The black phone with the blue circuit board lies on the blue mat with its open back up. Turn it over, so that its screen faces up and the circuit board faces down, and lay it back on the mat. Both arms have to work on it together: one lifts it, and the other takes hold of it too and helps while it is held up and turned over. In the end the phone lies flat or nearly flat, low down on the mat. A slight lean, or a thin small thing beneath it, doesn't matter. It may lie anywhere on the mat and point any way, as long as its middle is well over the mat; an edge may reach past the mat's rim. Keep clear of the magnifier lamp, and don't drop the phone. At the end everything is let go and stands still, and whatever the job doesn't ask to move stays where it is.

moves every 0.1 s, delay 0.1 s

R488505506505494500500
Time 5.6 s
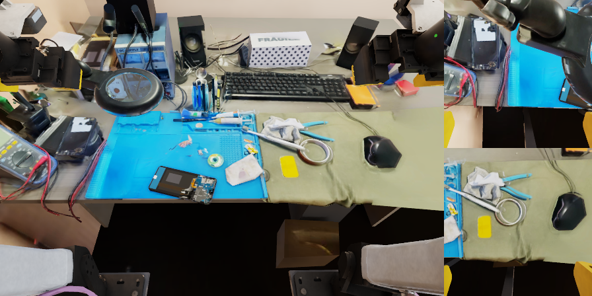C552 R572565339498589546600501502093 L424567338500589545600499503093

R476509513509489500500
R454521512511481501500
R439524510514476502500
R430528505515473504500
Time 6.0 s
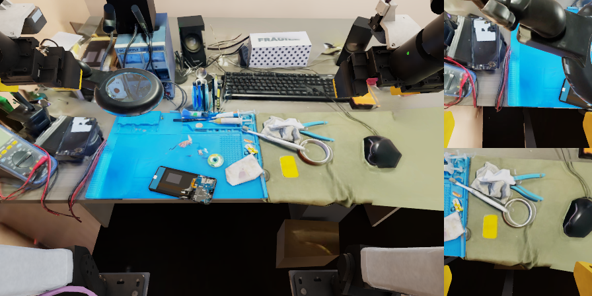C552 R566572340494589546600501510093 L424567338500589545600499503093

R427528504515474505500
R426528505514474506500
R424527506514475507500
R423526505514475508500
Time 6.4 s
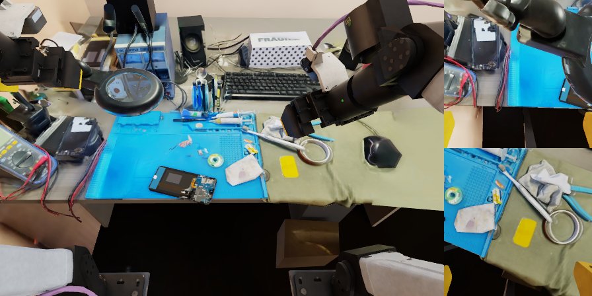C552 R540589337476586545590501544093 L424567338500589545600499503093

R421525504514474509500
R420524503514473510500
R418526503513472511500
R418531500512469510500
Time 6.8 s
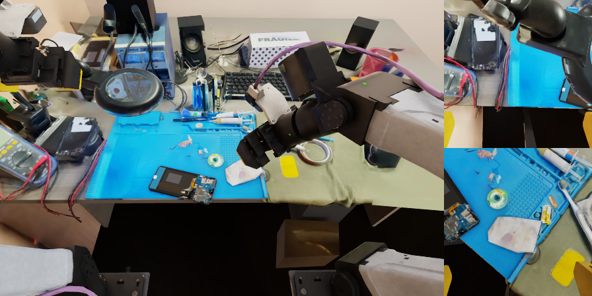C552 R517602334460582541573501568093 L424567338500589545600499503093

R418532498512466509500
R422533497512464509500
R426535496511464508500
R439533498508471507500
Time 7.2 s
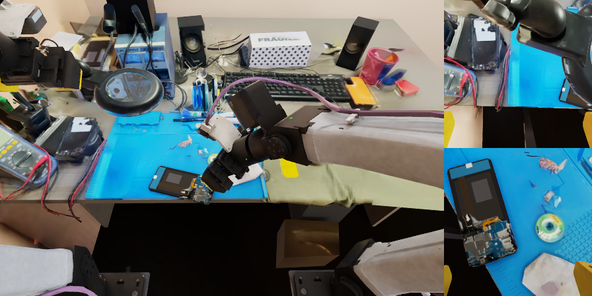C552 R498616332448580530551501586093 L424567338500589545600499503093

R449531499505478506500
R463522500503487504500
R471516500501493503500
R477501502502495504500
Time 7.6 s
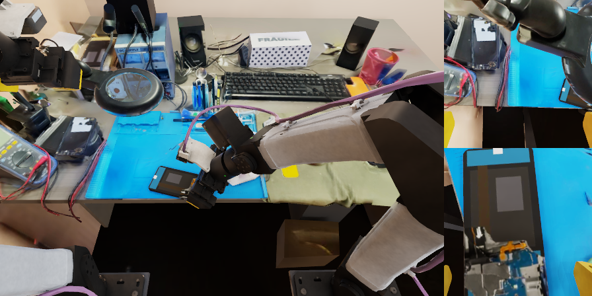C552 R485633329444581517531501595093 L424567338500589545600499503093

R482493505503497505500
R486490505503498505500
R487490504502498505500
R488491503502498505500
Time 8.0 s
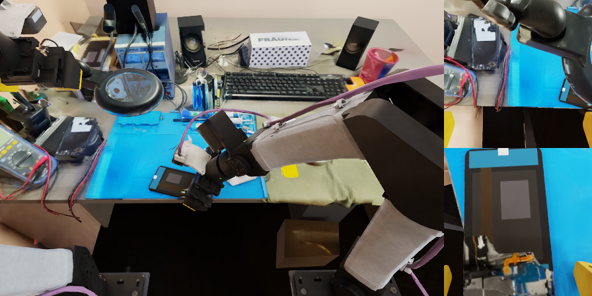C552 R483635329444581516529501596093 L424567338500589545600499503093

R488491503502498504500
R489492502501498504500
R492495500500498503500
R496499499
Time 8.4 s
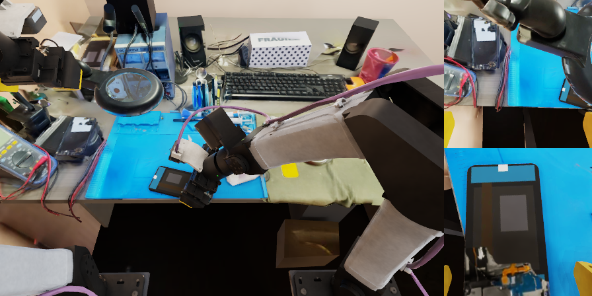C552 R481633330441579517528500596093 L424567338500589545600499503093

R500502498
R500502499
hold
hold
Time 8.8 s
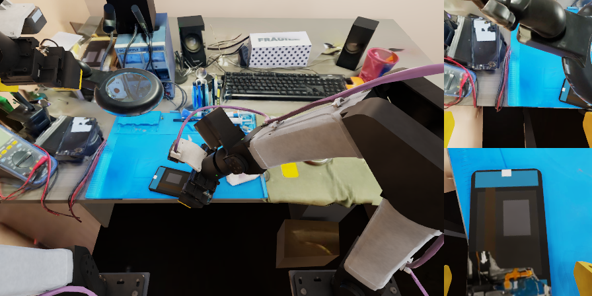C552 R479633330440578516527501596093 L424567338500589545600499503093

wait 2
R498501500
R495502500
R494502500
R493502501
R493502502
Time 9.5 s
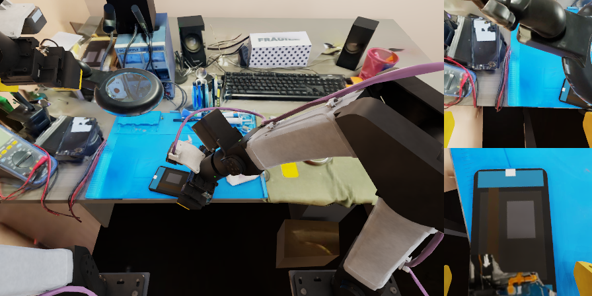C552 R479634329440579515526501597093 L424567338500589545600499503093

R494502503
R493502503
R493502504
R494502504
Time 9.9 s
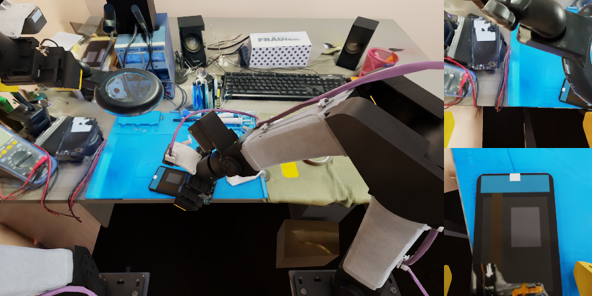C552 R476635329439578514525502597093 L424567338500589545600499503093

R494502505
R494503506502502500500
R494502506502502500500
R497504506502502500500
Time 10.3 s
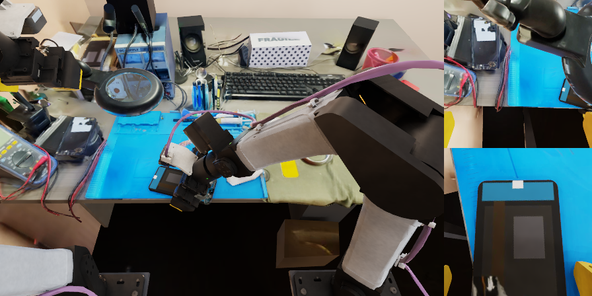C552 R474636329439578514524502597093 L424567338500589545600499503093

R498506506502503499500
R499506506502503499500
R500507505502503499500
R501507505502503499500
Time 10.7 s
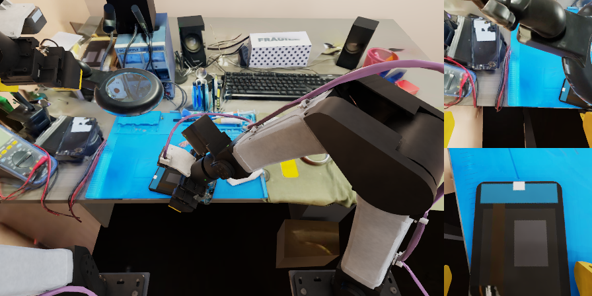C552 R473638329439578513524502597093 L424567338500589545600499503093

R502508505502503499500
R503511504501503498500
R504514503501503498500
R505514502500503497500
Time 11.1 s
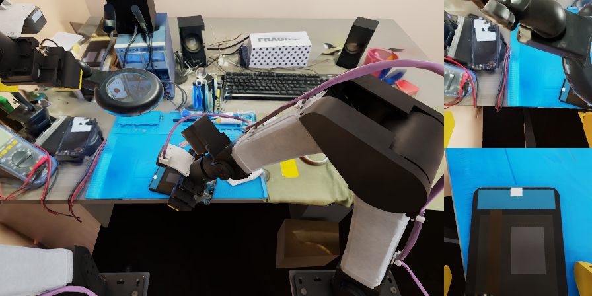C552 R471638330437576515524501597093 L424567338500589545600499503093

R500500500500500500500
R500500500
hold
hold
hold
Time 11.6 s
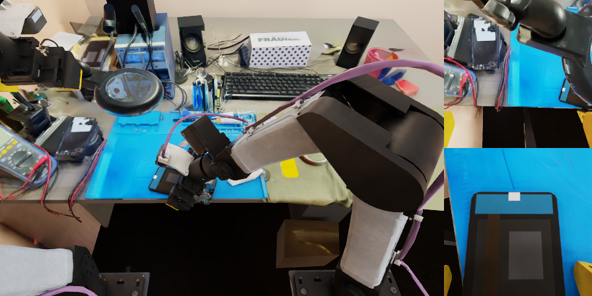C552 R471638331436575515524500597093 L424567338500589545600499503093

R501502499
R501502499
R502502499
R502502498
R502502498
R502502498500500499467
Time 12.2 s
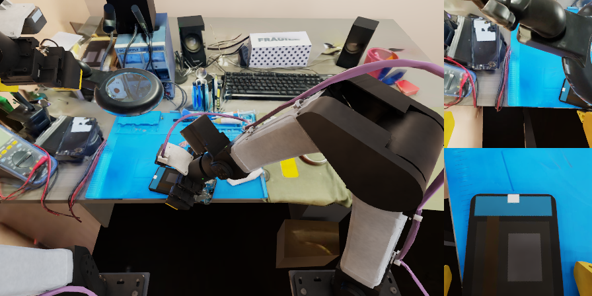C552 R471638331436575516524500597093 L424567338500589545600499503093

R502501498500500500467
R503502498499500499483
R504503497498500498486
R506496495497500498486 L516498497501496489500
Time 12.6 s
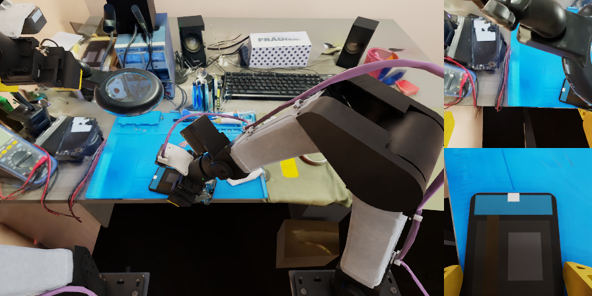C552 R471638331436576515524500597075 L424567338500589545600499503093

R509489493495501498486 L531496494502493479500
R511475492491506503490 L549492490503491468500
R514461492487510508490 L563488485505490461500
R516450495482517516490 L567482482507490459500
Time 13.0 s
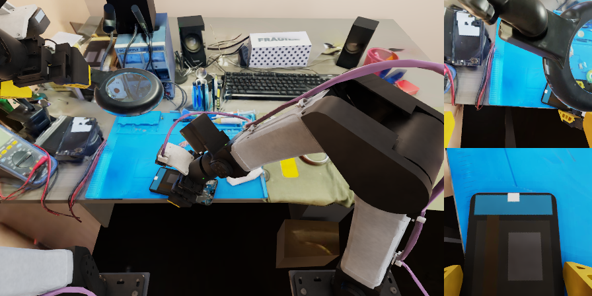C552 R472636329438577513525504597075 L431568337511589545598483510093

R518445500480522521490 L566479483508489458500
R524447502478525523490 L561478488509489459500
R526449501477526522490 L558479491510489459500
R527448500477525522490 L555478494511489459500
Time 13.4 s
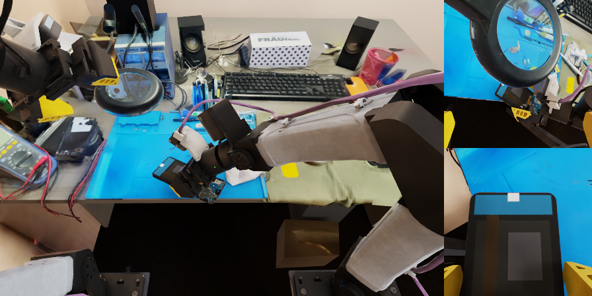C552 R478624328429570513542527586075 L449566330536578552584449518093

R528446500478525523490 L552475495512489460500
R530446500478525523490 L549471498514488459500
R532447499477525522490 L545468500514487459500
R532448499477525522490 L540466501514485456500
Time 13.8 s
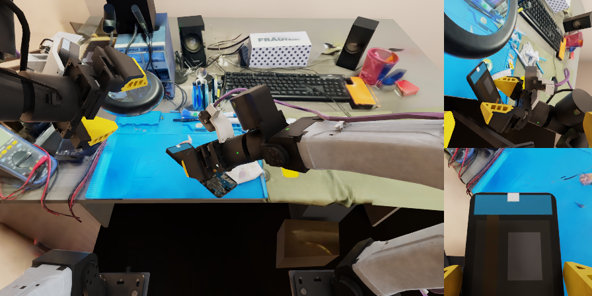C552 R487610329421559519555553565075 L465566325554558561559422521093

R532448499477525522490 L535463503513482454500
R532450499477525521490 L532462502513482453500
R532451500477525521490 L529459502514483452500
R531451501477526521490 L526458502513484452500
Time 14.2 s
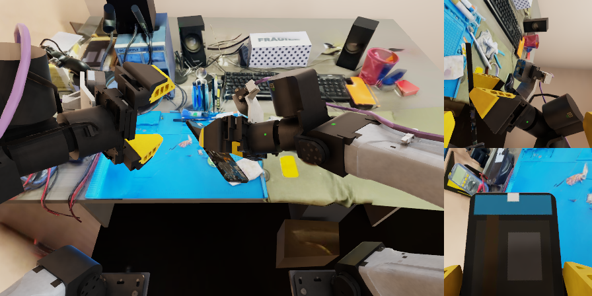C552 R496595329418549529556575535075 L480566321566533568527406520093

R530448503478526522490 L524457501513485451500
R527442505481526522490 L521456501512488453500
R525435507484527523490 L518457500511490455500
R520435507490524521490 L519466503508492465500
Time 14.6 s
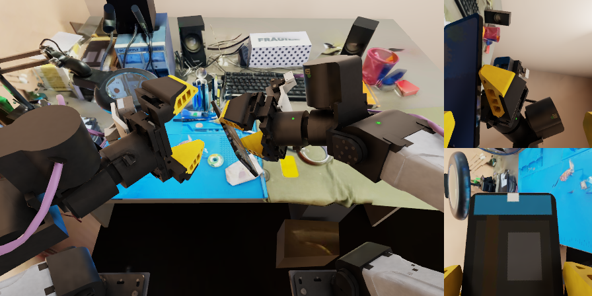C552 R505584330419543539547588501075 L492565318568504573492401513093

R518440508494522518490 L523477502506495475500
R514451507499516513490 L523485503503498486500
R512457507504512509490 L523491504501500494500
R510466506507508506490 L513488502502500495500
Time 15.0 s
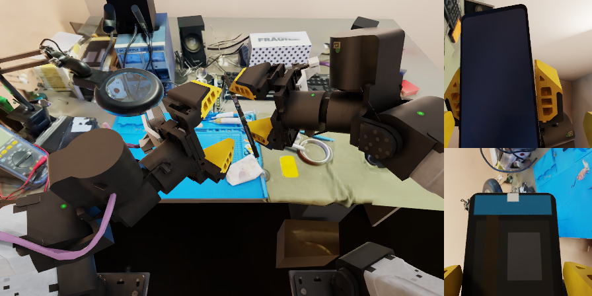C552 R507571330420537547534593484075 L502567319567495574479403512093

R509471505508507505490 L505480500503500493500
R508474505509506504490 L500472498504500491500
R508475505509505504490 L499472498504500491500
R508474504510505504490 L499473498504500492500
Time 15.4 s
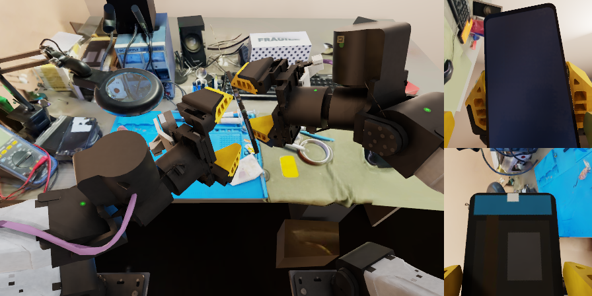C552 R507570330420537548532593482075 L505570320567498574482403514093

R508474504510505504490 L499473498504500491500
R507476504509504503490 L499476498503500492500
R504481505507503503490 L499482499502500494500
R502488505505502502490 L499490499501500497500
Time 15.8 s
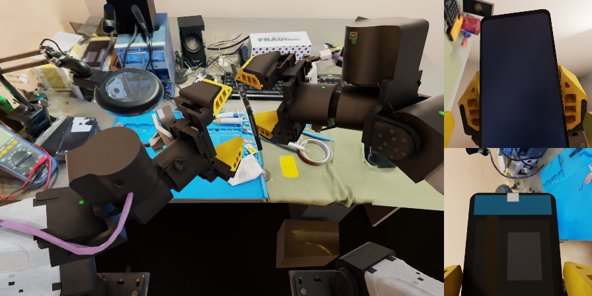C552 R509565330421533552530594485075 L505565320567492574476403511093

R500494504503501501490 L499496499
R500497502
hold
hold
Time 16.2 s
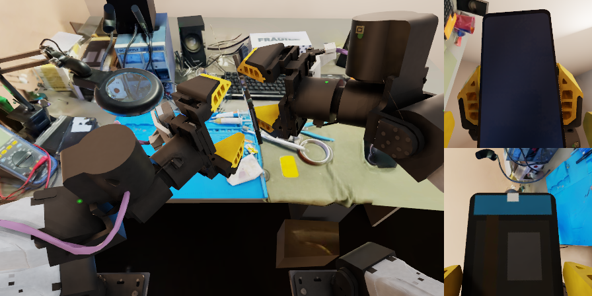C552 R509563331421531554528595487075 L505563320566490574474404510093

hold
L500502500
L500502500
L501502500
L501502500
L501502500
L501502500
L501502501
L501502501
L501502501
L501502500
L501502500
L505501501498500501500
L509500502497500501500
L511499502497500501500
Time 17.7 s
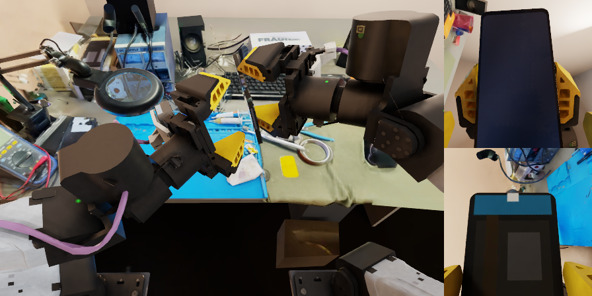C552 R509563331421530554528595488075 L505562319566490574474404510093

L511502502497500502500
L507505501497499502500
L504506501498499502500
L501507502
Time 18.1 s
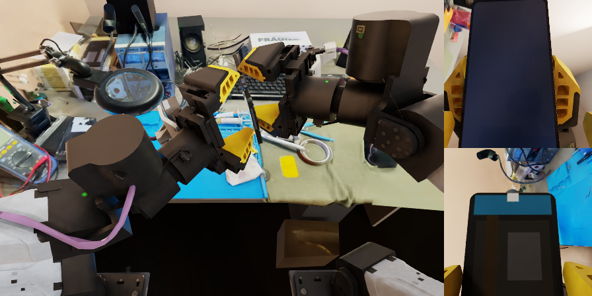C552 R509563331421530554528595488075 L508560319567490574472405512093

L501507502
L501508502
L501507502
L501507502
L501506501
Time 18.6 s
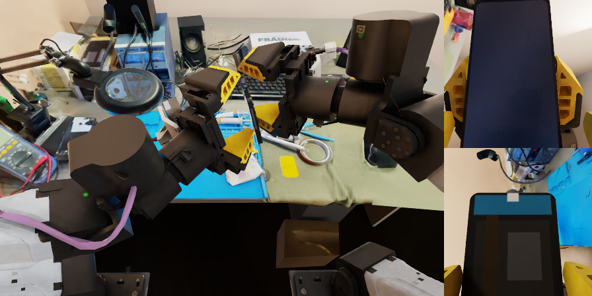C552 R509563331421530554528595488075 L508560320566491574473405513093

L500504501
L500503500
L500502500
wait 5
L501501500
L502500501
L504499501
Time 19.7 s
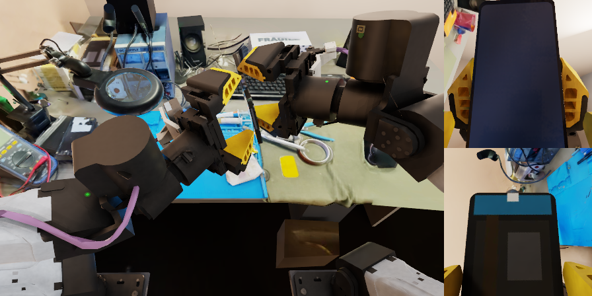C552 R509563331421530554528595488075 L508561320566492575474404513093

L505497501
L506495500
L507492500
L505489499
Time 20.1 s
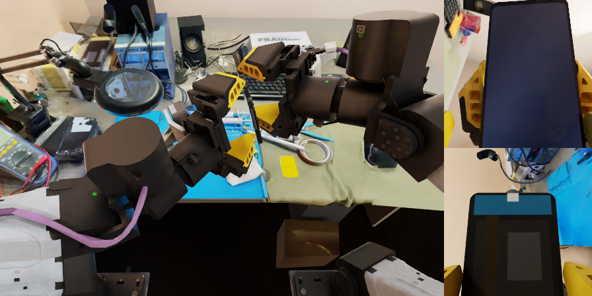C552 R509563332421530554528595488075 L509564320566495575477404514093

L504489499501501497500
L503489498501501497500
L503489498501502497500
L503489498502501497500
L502489498502501497500
L502490498502501497500
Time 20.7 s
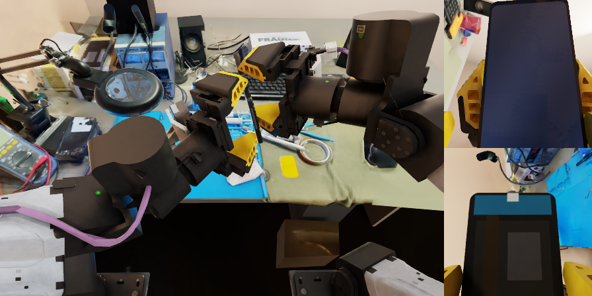C552 R510563332422530554528595488075 L510564321566495575477404515093

L501490499502501497500
L500492500
L500494500
L500496500
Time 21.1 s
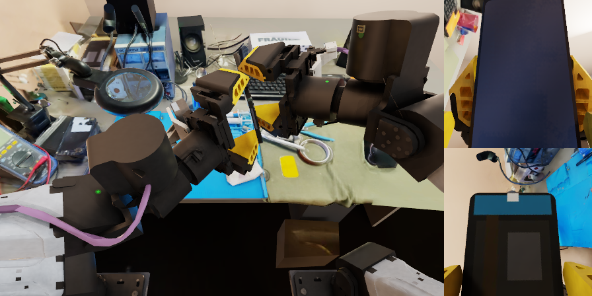C552 R510563332422530554528595488075 L511562320566494575475404514093

L500498500
hold
hold
hold
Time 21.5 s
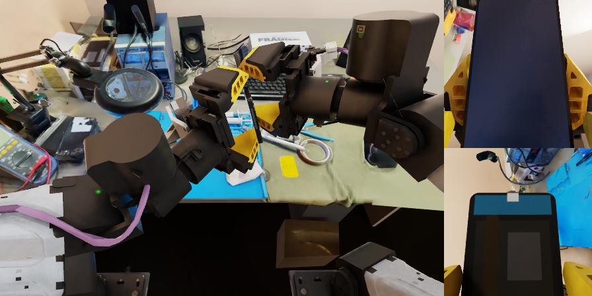C552 R510563332422530554529595488075 L511561320566492575473405513093

hold
R499499500500500502490 L500504500499500503467
R498497500500499503490 L500506500499500505467
R498494500501499506490 L500510500498500508483
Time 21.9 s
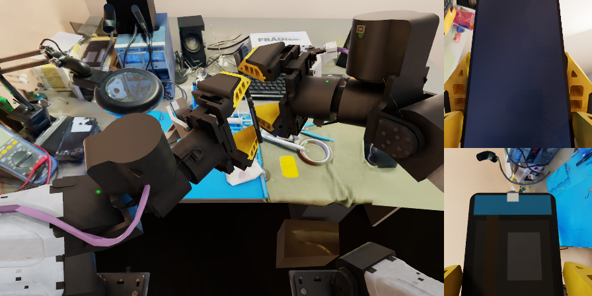C552 R510563332422530554528595488075 L511561320566492574474404513078

R497491500501499509490 L500514500497500512486
R496487500501498515490 L500519500496500519486
R496485499501498521490 L499525499495500525486
R497485498500498525490 L497528498494500529490
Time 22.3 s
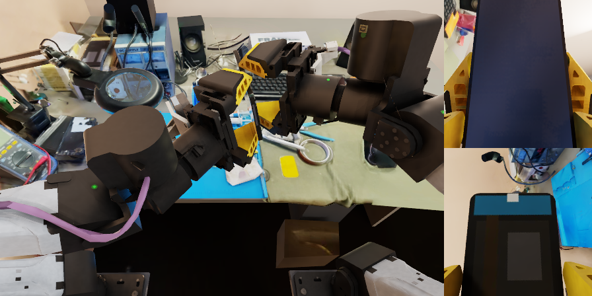C552 R509562332421527555525596488075 L511560321566495575477404513075

R497482496500498527490 L496529497493501532490
R498481496501498529490 L495527496493501532490
R500481495501498529490 L494526496493501532490
R502485495500499527490 L495525496493501530490
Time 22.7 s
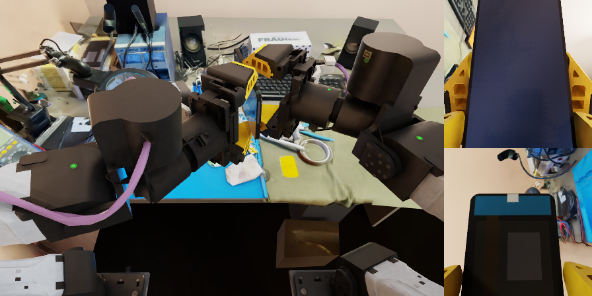C552 R509562333417510554502599485075 L511560321565512575499401516075

R503487495500499526490 L496521496494501527490
R503497496499499519490 L499513496495501521490
R502507496497499513490 L502505497497501514490
R501506496498499508519 L501504497498500509490
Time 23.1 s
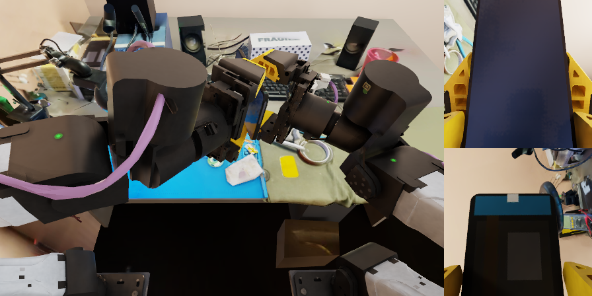C552 R509562333416496555483597482075 L511560321561527574519404520075

R500505496499499505519 L500504497499500506490
R500506497499499503514 L499504497499500504490
R500511498 L497501498
R500512498 L497501498
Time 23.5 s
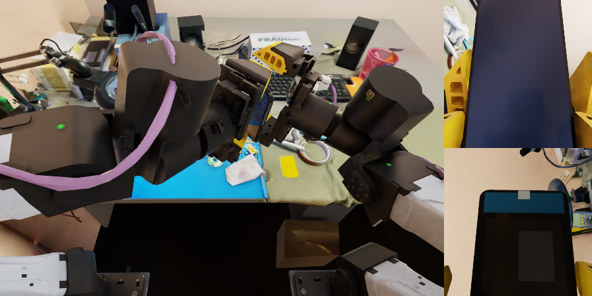C552 R509560333417491555478596483093 L512561321561531573523405521075

R500512498 L497502498
R507521486493493498500 L497501498
R515527475489487495500 L498499499
R531526470487487492500 L495507498499496504490
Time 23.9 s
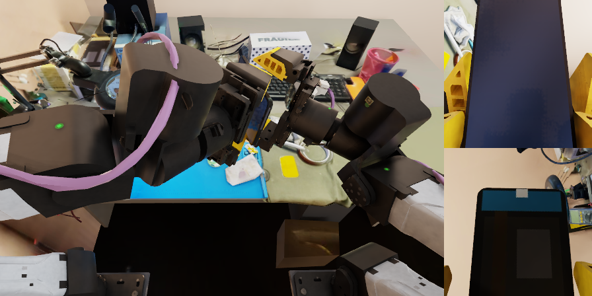C552 R510563331415491552478596481093 L512562320560534572526406522075

R540525469484488489500 L491515497498492507490
R539522475485492487500 L489531491496490514490
R534513480488494488500 L488543488494489519490
R525506482491494489500 L484555489492489524490
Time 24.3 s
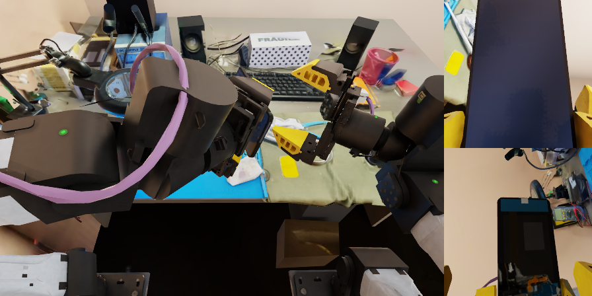C552 R524565326415500552485596476093 L512566317557539573532408524075

R521508484491496491500 L479561491491490528490
R516511486490496494500 L471563500491490529490
R513513485489497496500 L467562506492491530490
R510510484489497497500 L460561516493491530490
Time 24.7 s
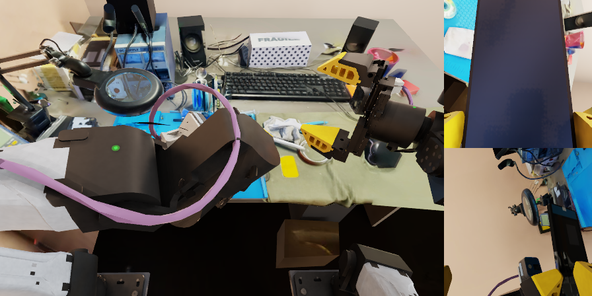C552 R535563325417512554498597475093 L509585312540561569556425534075

R508507483490497497500 L454564523493491531490
R506504482491497498500 L445568530492491534490
R505503480492496499500 L441571530491493537490
R505500482492497500500 L439568530491493538490
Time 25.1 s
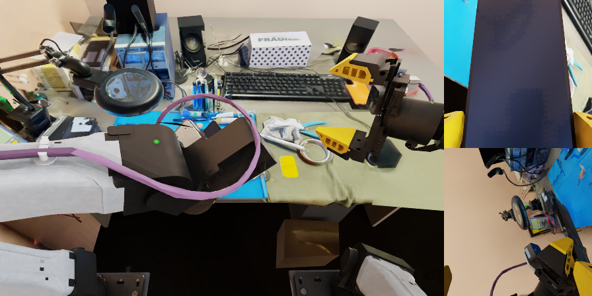C552 R540564325419520555504595470093 L501598319520571568567440543075

R505497485493497501500 L437564529490493538490
R503495489494499503500 L438559526490492538490
R503494493494500504500 L438554523490491538490
R500494493494500505500 L447546519491492535490
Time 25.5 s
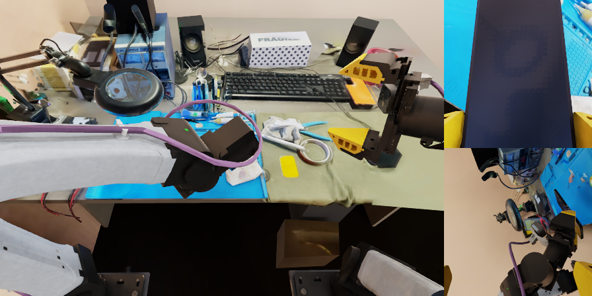C552 R545565325419525554508594468093 L488616330491579560578468554075

R498495493494500505500 L455537517493492531490
R496497492494500505500 L467524512496494521490
R496496491494500505500 L472517507499496514490
R496496491494500505500 L475508502500497511490
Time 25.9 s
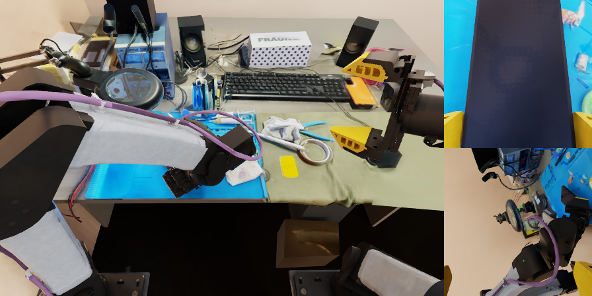C552 R546564326420526554509594468093 L479631336467580550579494562075

R496496491494500505500 L477505500501498510490
R496497492494500506500 L477505498500498510490
R496498494494500506500 L476505498500498510490
R496499495494500505500 L476505497500497510490
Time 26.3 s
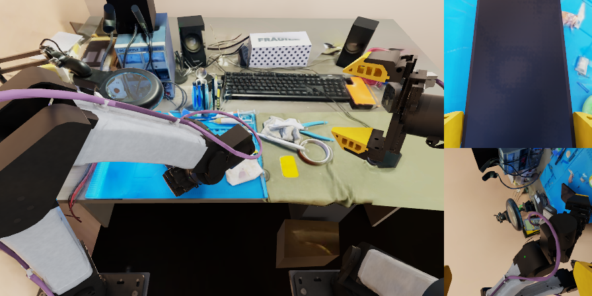C552 R545564325420526554509594468093 L479631337467580550579494561075

R497498496496500504500 L476505497500497510490
R498498497497500503500 L477506496499497510490
R498498499498500503500 L482505495499498508490
L488503496499499505490
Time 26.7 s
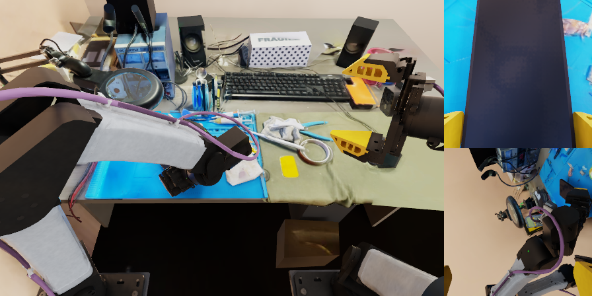C552 R545564324419526553506593463093 L476632337463578551578496562075

L493500496499499503490
L496499497
L498499498
hold
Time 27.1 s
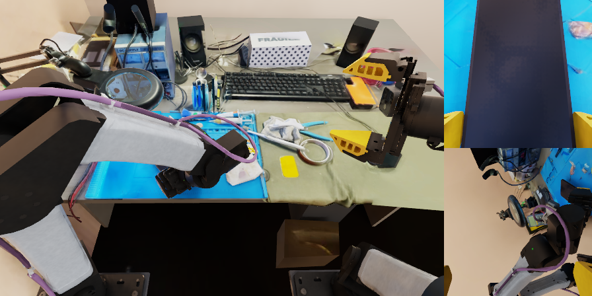C552 R545563324419525552504593463093 L473633336459576550578500563075

hold
hold
hold
hold
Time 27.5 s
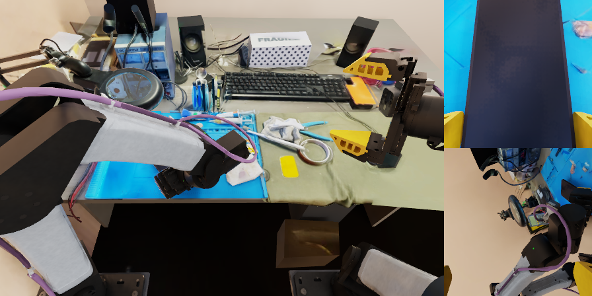C552 R545563324418525552503592462093 L472633336458576549578502563075

L502502501
L503505502501500498490
L504507502
L504510502
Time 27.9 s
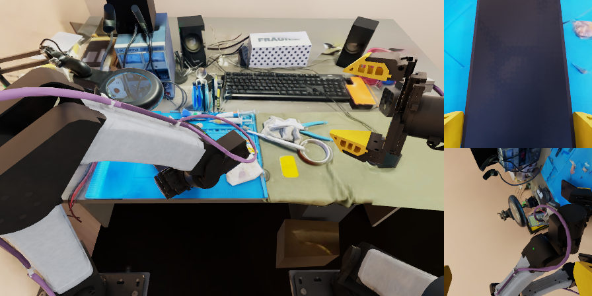C552 R545563324419525552504592462093 L472633336458576549577502563075

L504512502
L504512503502500497490
L504513503502501497490
L504513503502501497490
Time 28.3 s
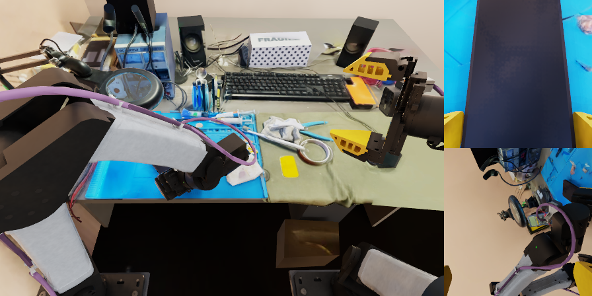C552 R545563324419525553504593462093 L472635336458576549577503563075

L505513503502501497490
L505513503502501497490
L505513503502501497490
L505512503
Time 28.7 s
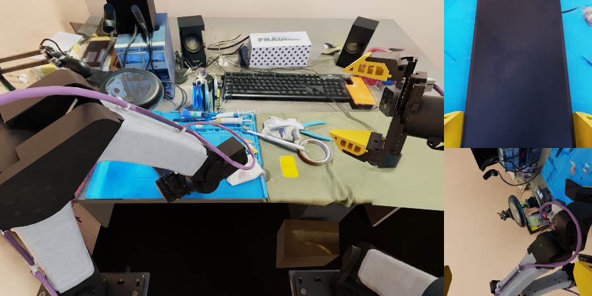C552 R545563324419525553504593463093 L472638336458576549577502563075

L500500500500500500490
L500500500
L501500500
L502499499
hold
L502499500500500500519
L502499500500501500519
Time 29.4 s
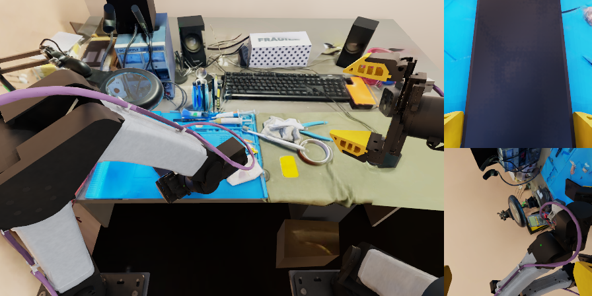C552 R545563324419525553504593462093 L472638336458576549577502564077

L502499500500501499514
L503500499
L503501499
L503501499
L501491493498500501500
L498482486496498502500
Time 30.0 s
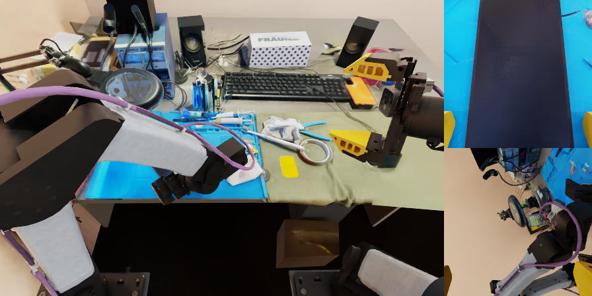C552 R545563324419525553504593462093 L472637336457576549577502564093

L503466480497498502500
L512452476
L520451479501500497500
L521457484502500496500
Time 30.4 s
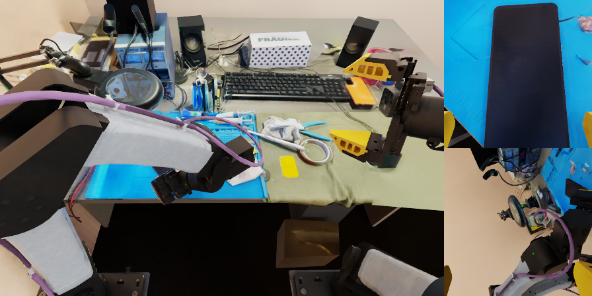C552 R545563324419525553504593462093 L474629332456575549577504564093

L510475488
L502487490
L497493493
L499494495
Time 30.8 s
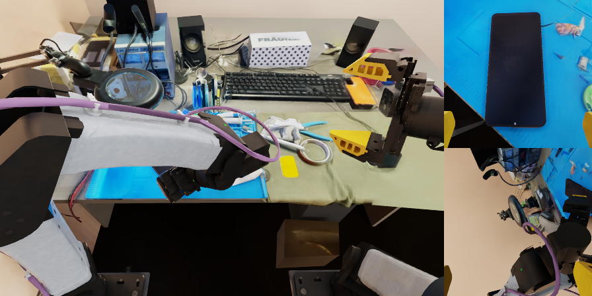C552 R545563324419525553504593462093 L479621330457575550577502564093

L501495496
L502495496
L502495497
L503496498
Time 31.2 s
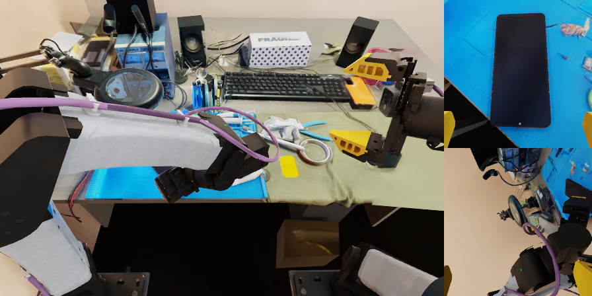C552 R545563324419525553504593462093 L478621329456575549577503564093

L502498499
hold
hold
hold
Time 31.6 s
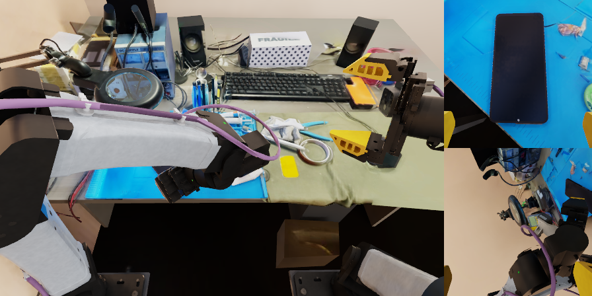C552 R545563324419525553504593462093 L478620329457576549577501564093

hold
hold
hold
hold
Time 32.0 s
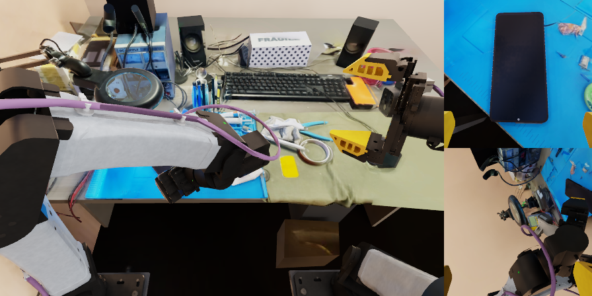C552 R545563324419525553504593462093 L478620329457576549577501564093

hold
hold
hold
hold
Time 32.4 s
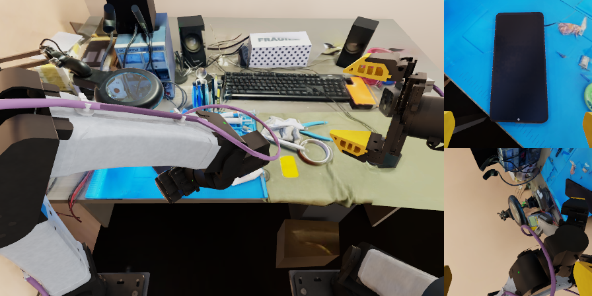C552 R545563324419525553504593462093 L478620329457576549577501564093

hold
hold
hold
hold
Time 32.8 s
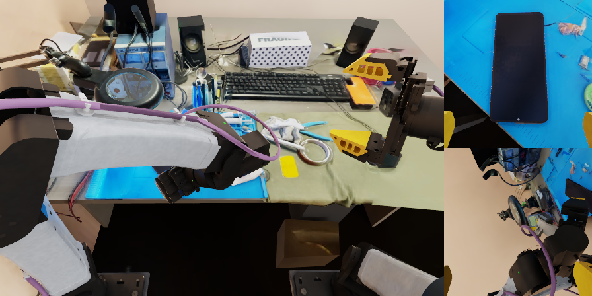C552 R545563324419525553504593462093 L478620329457576549577501564093

done
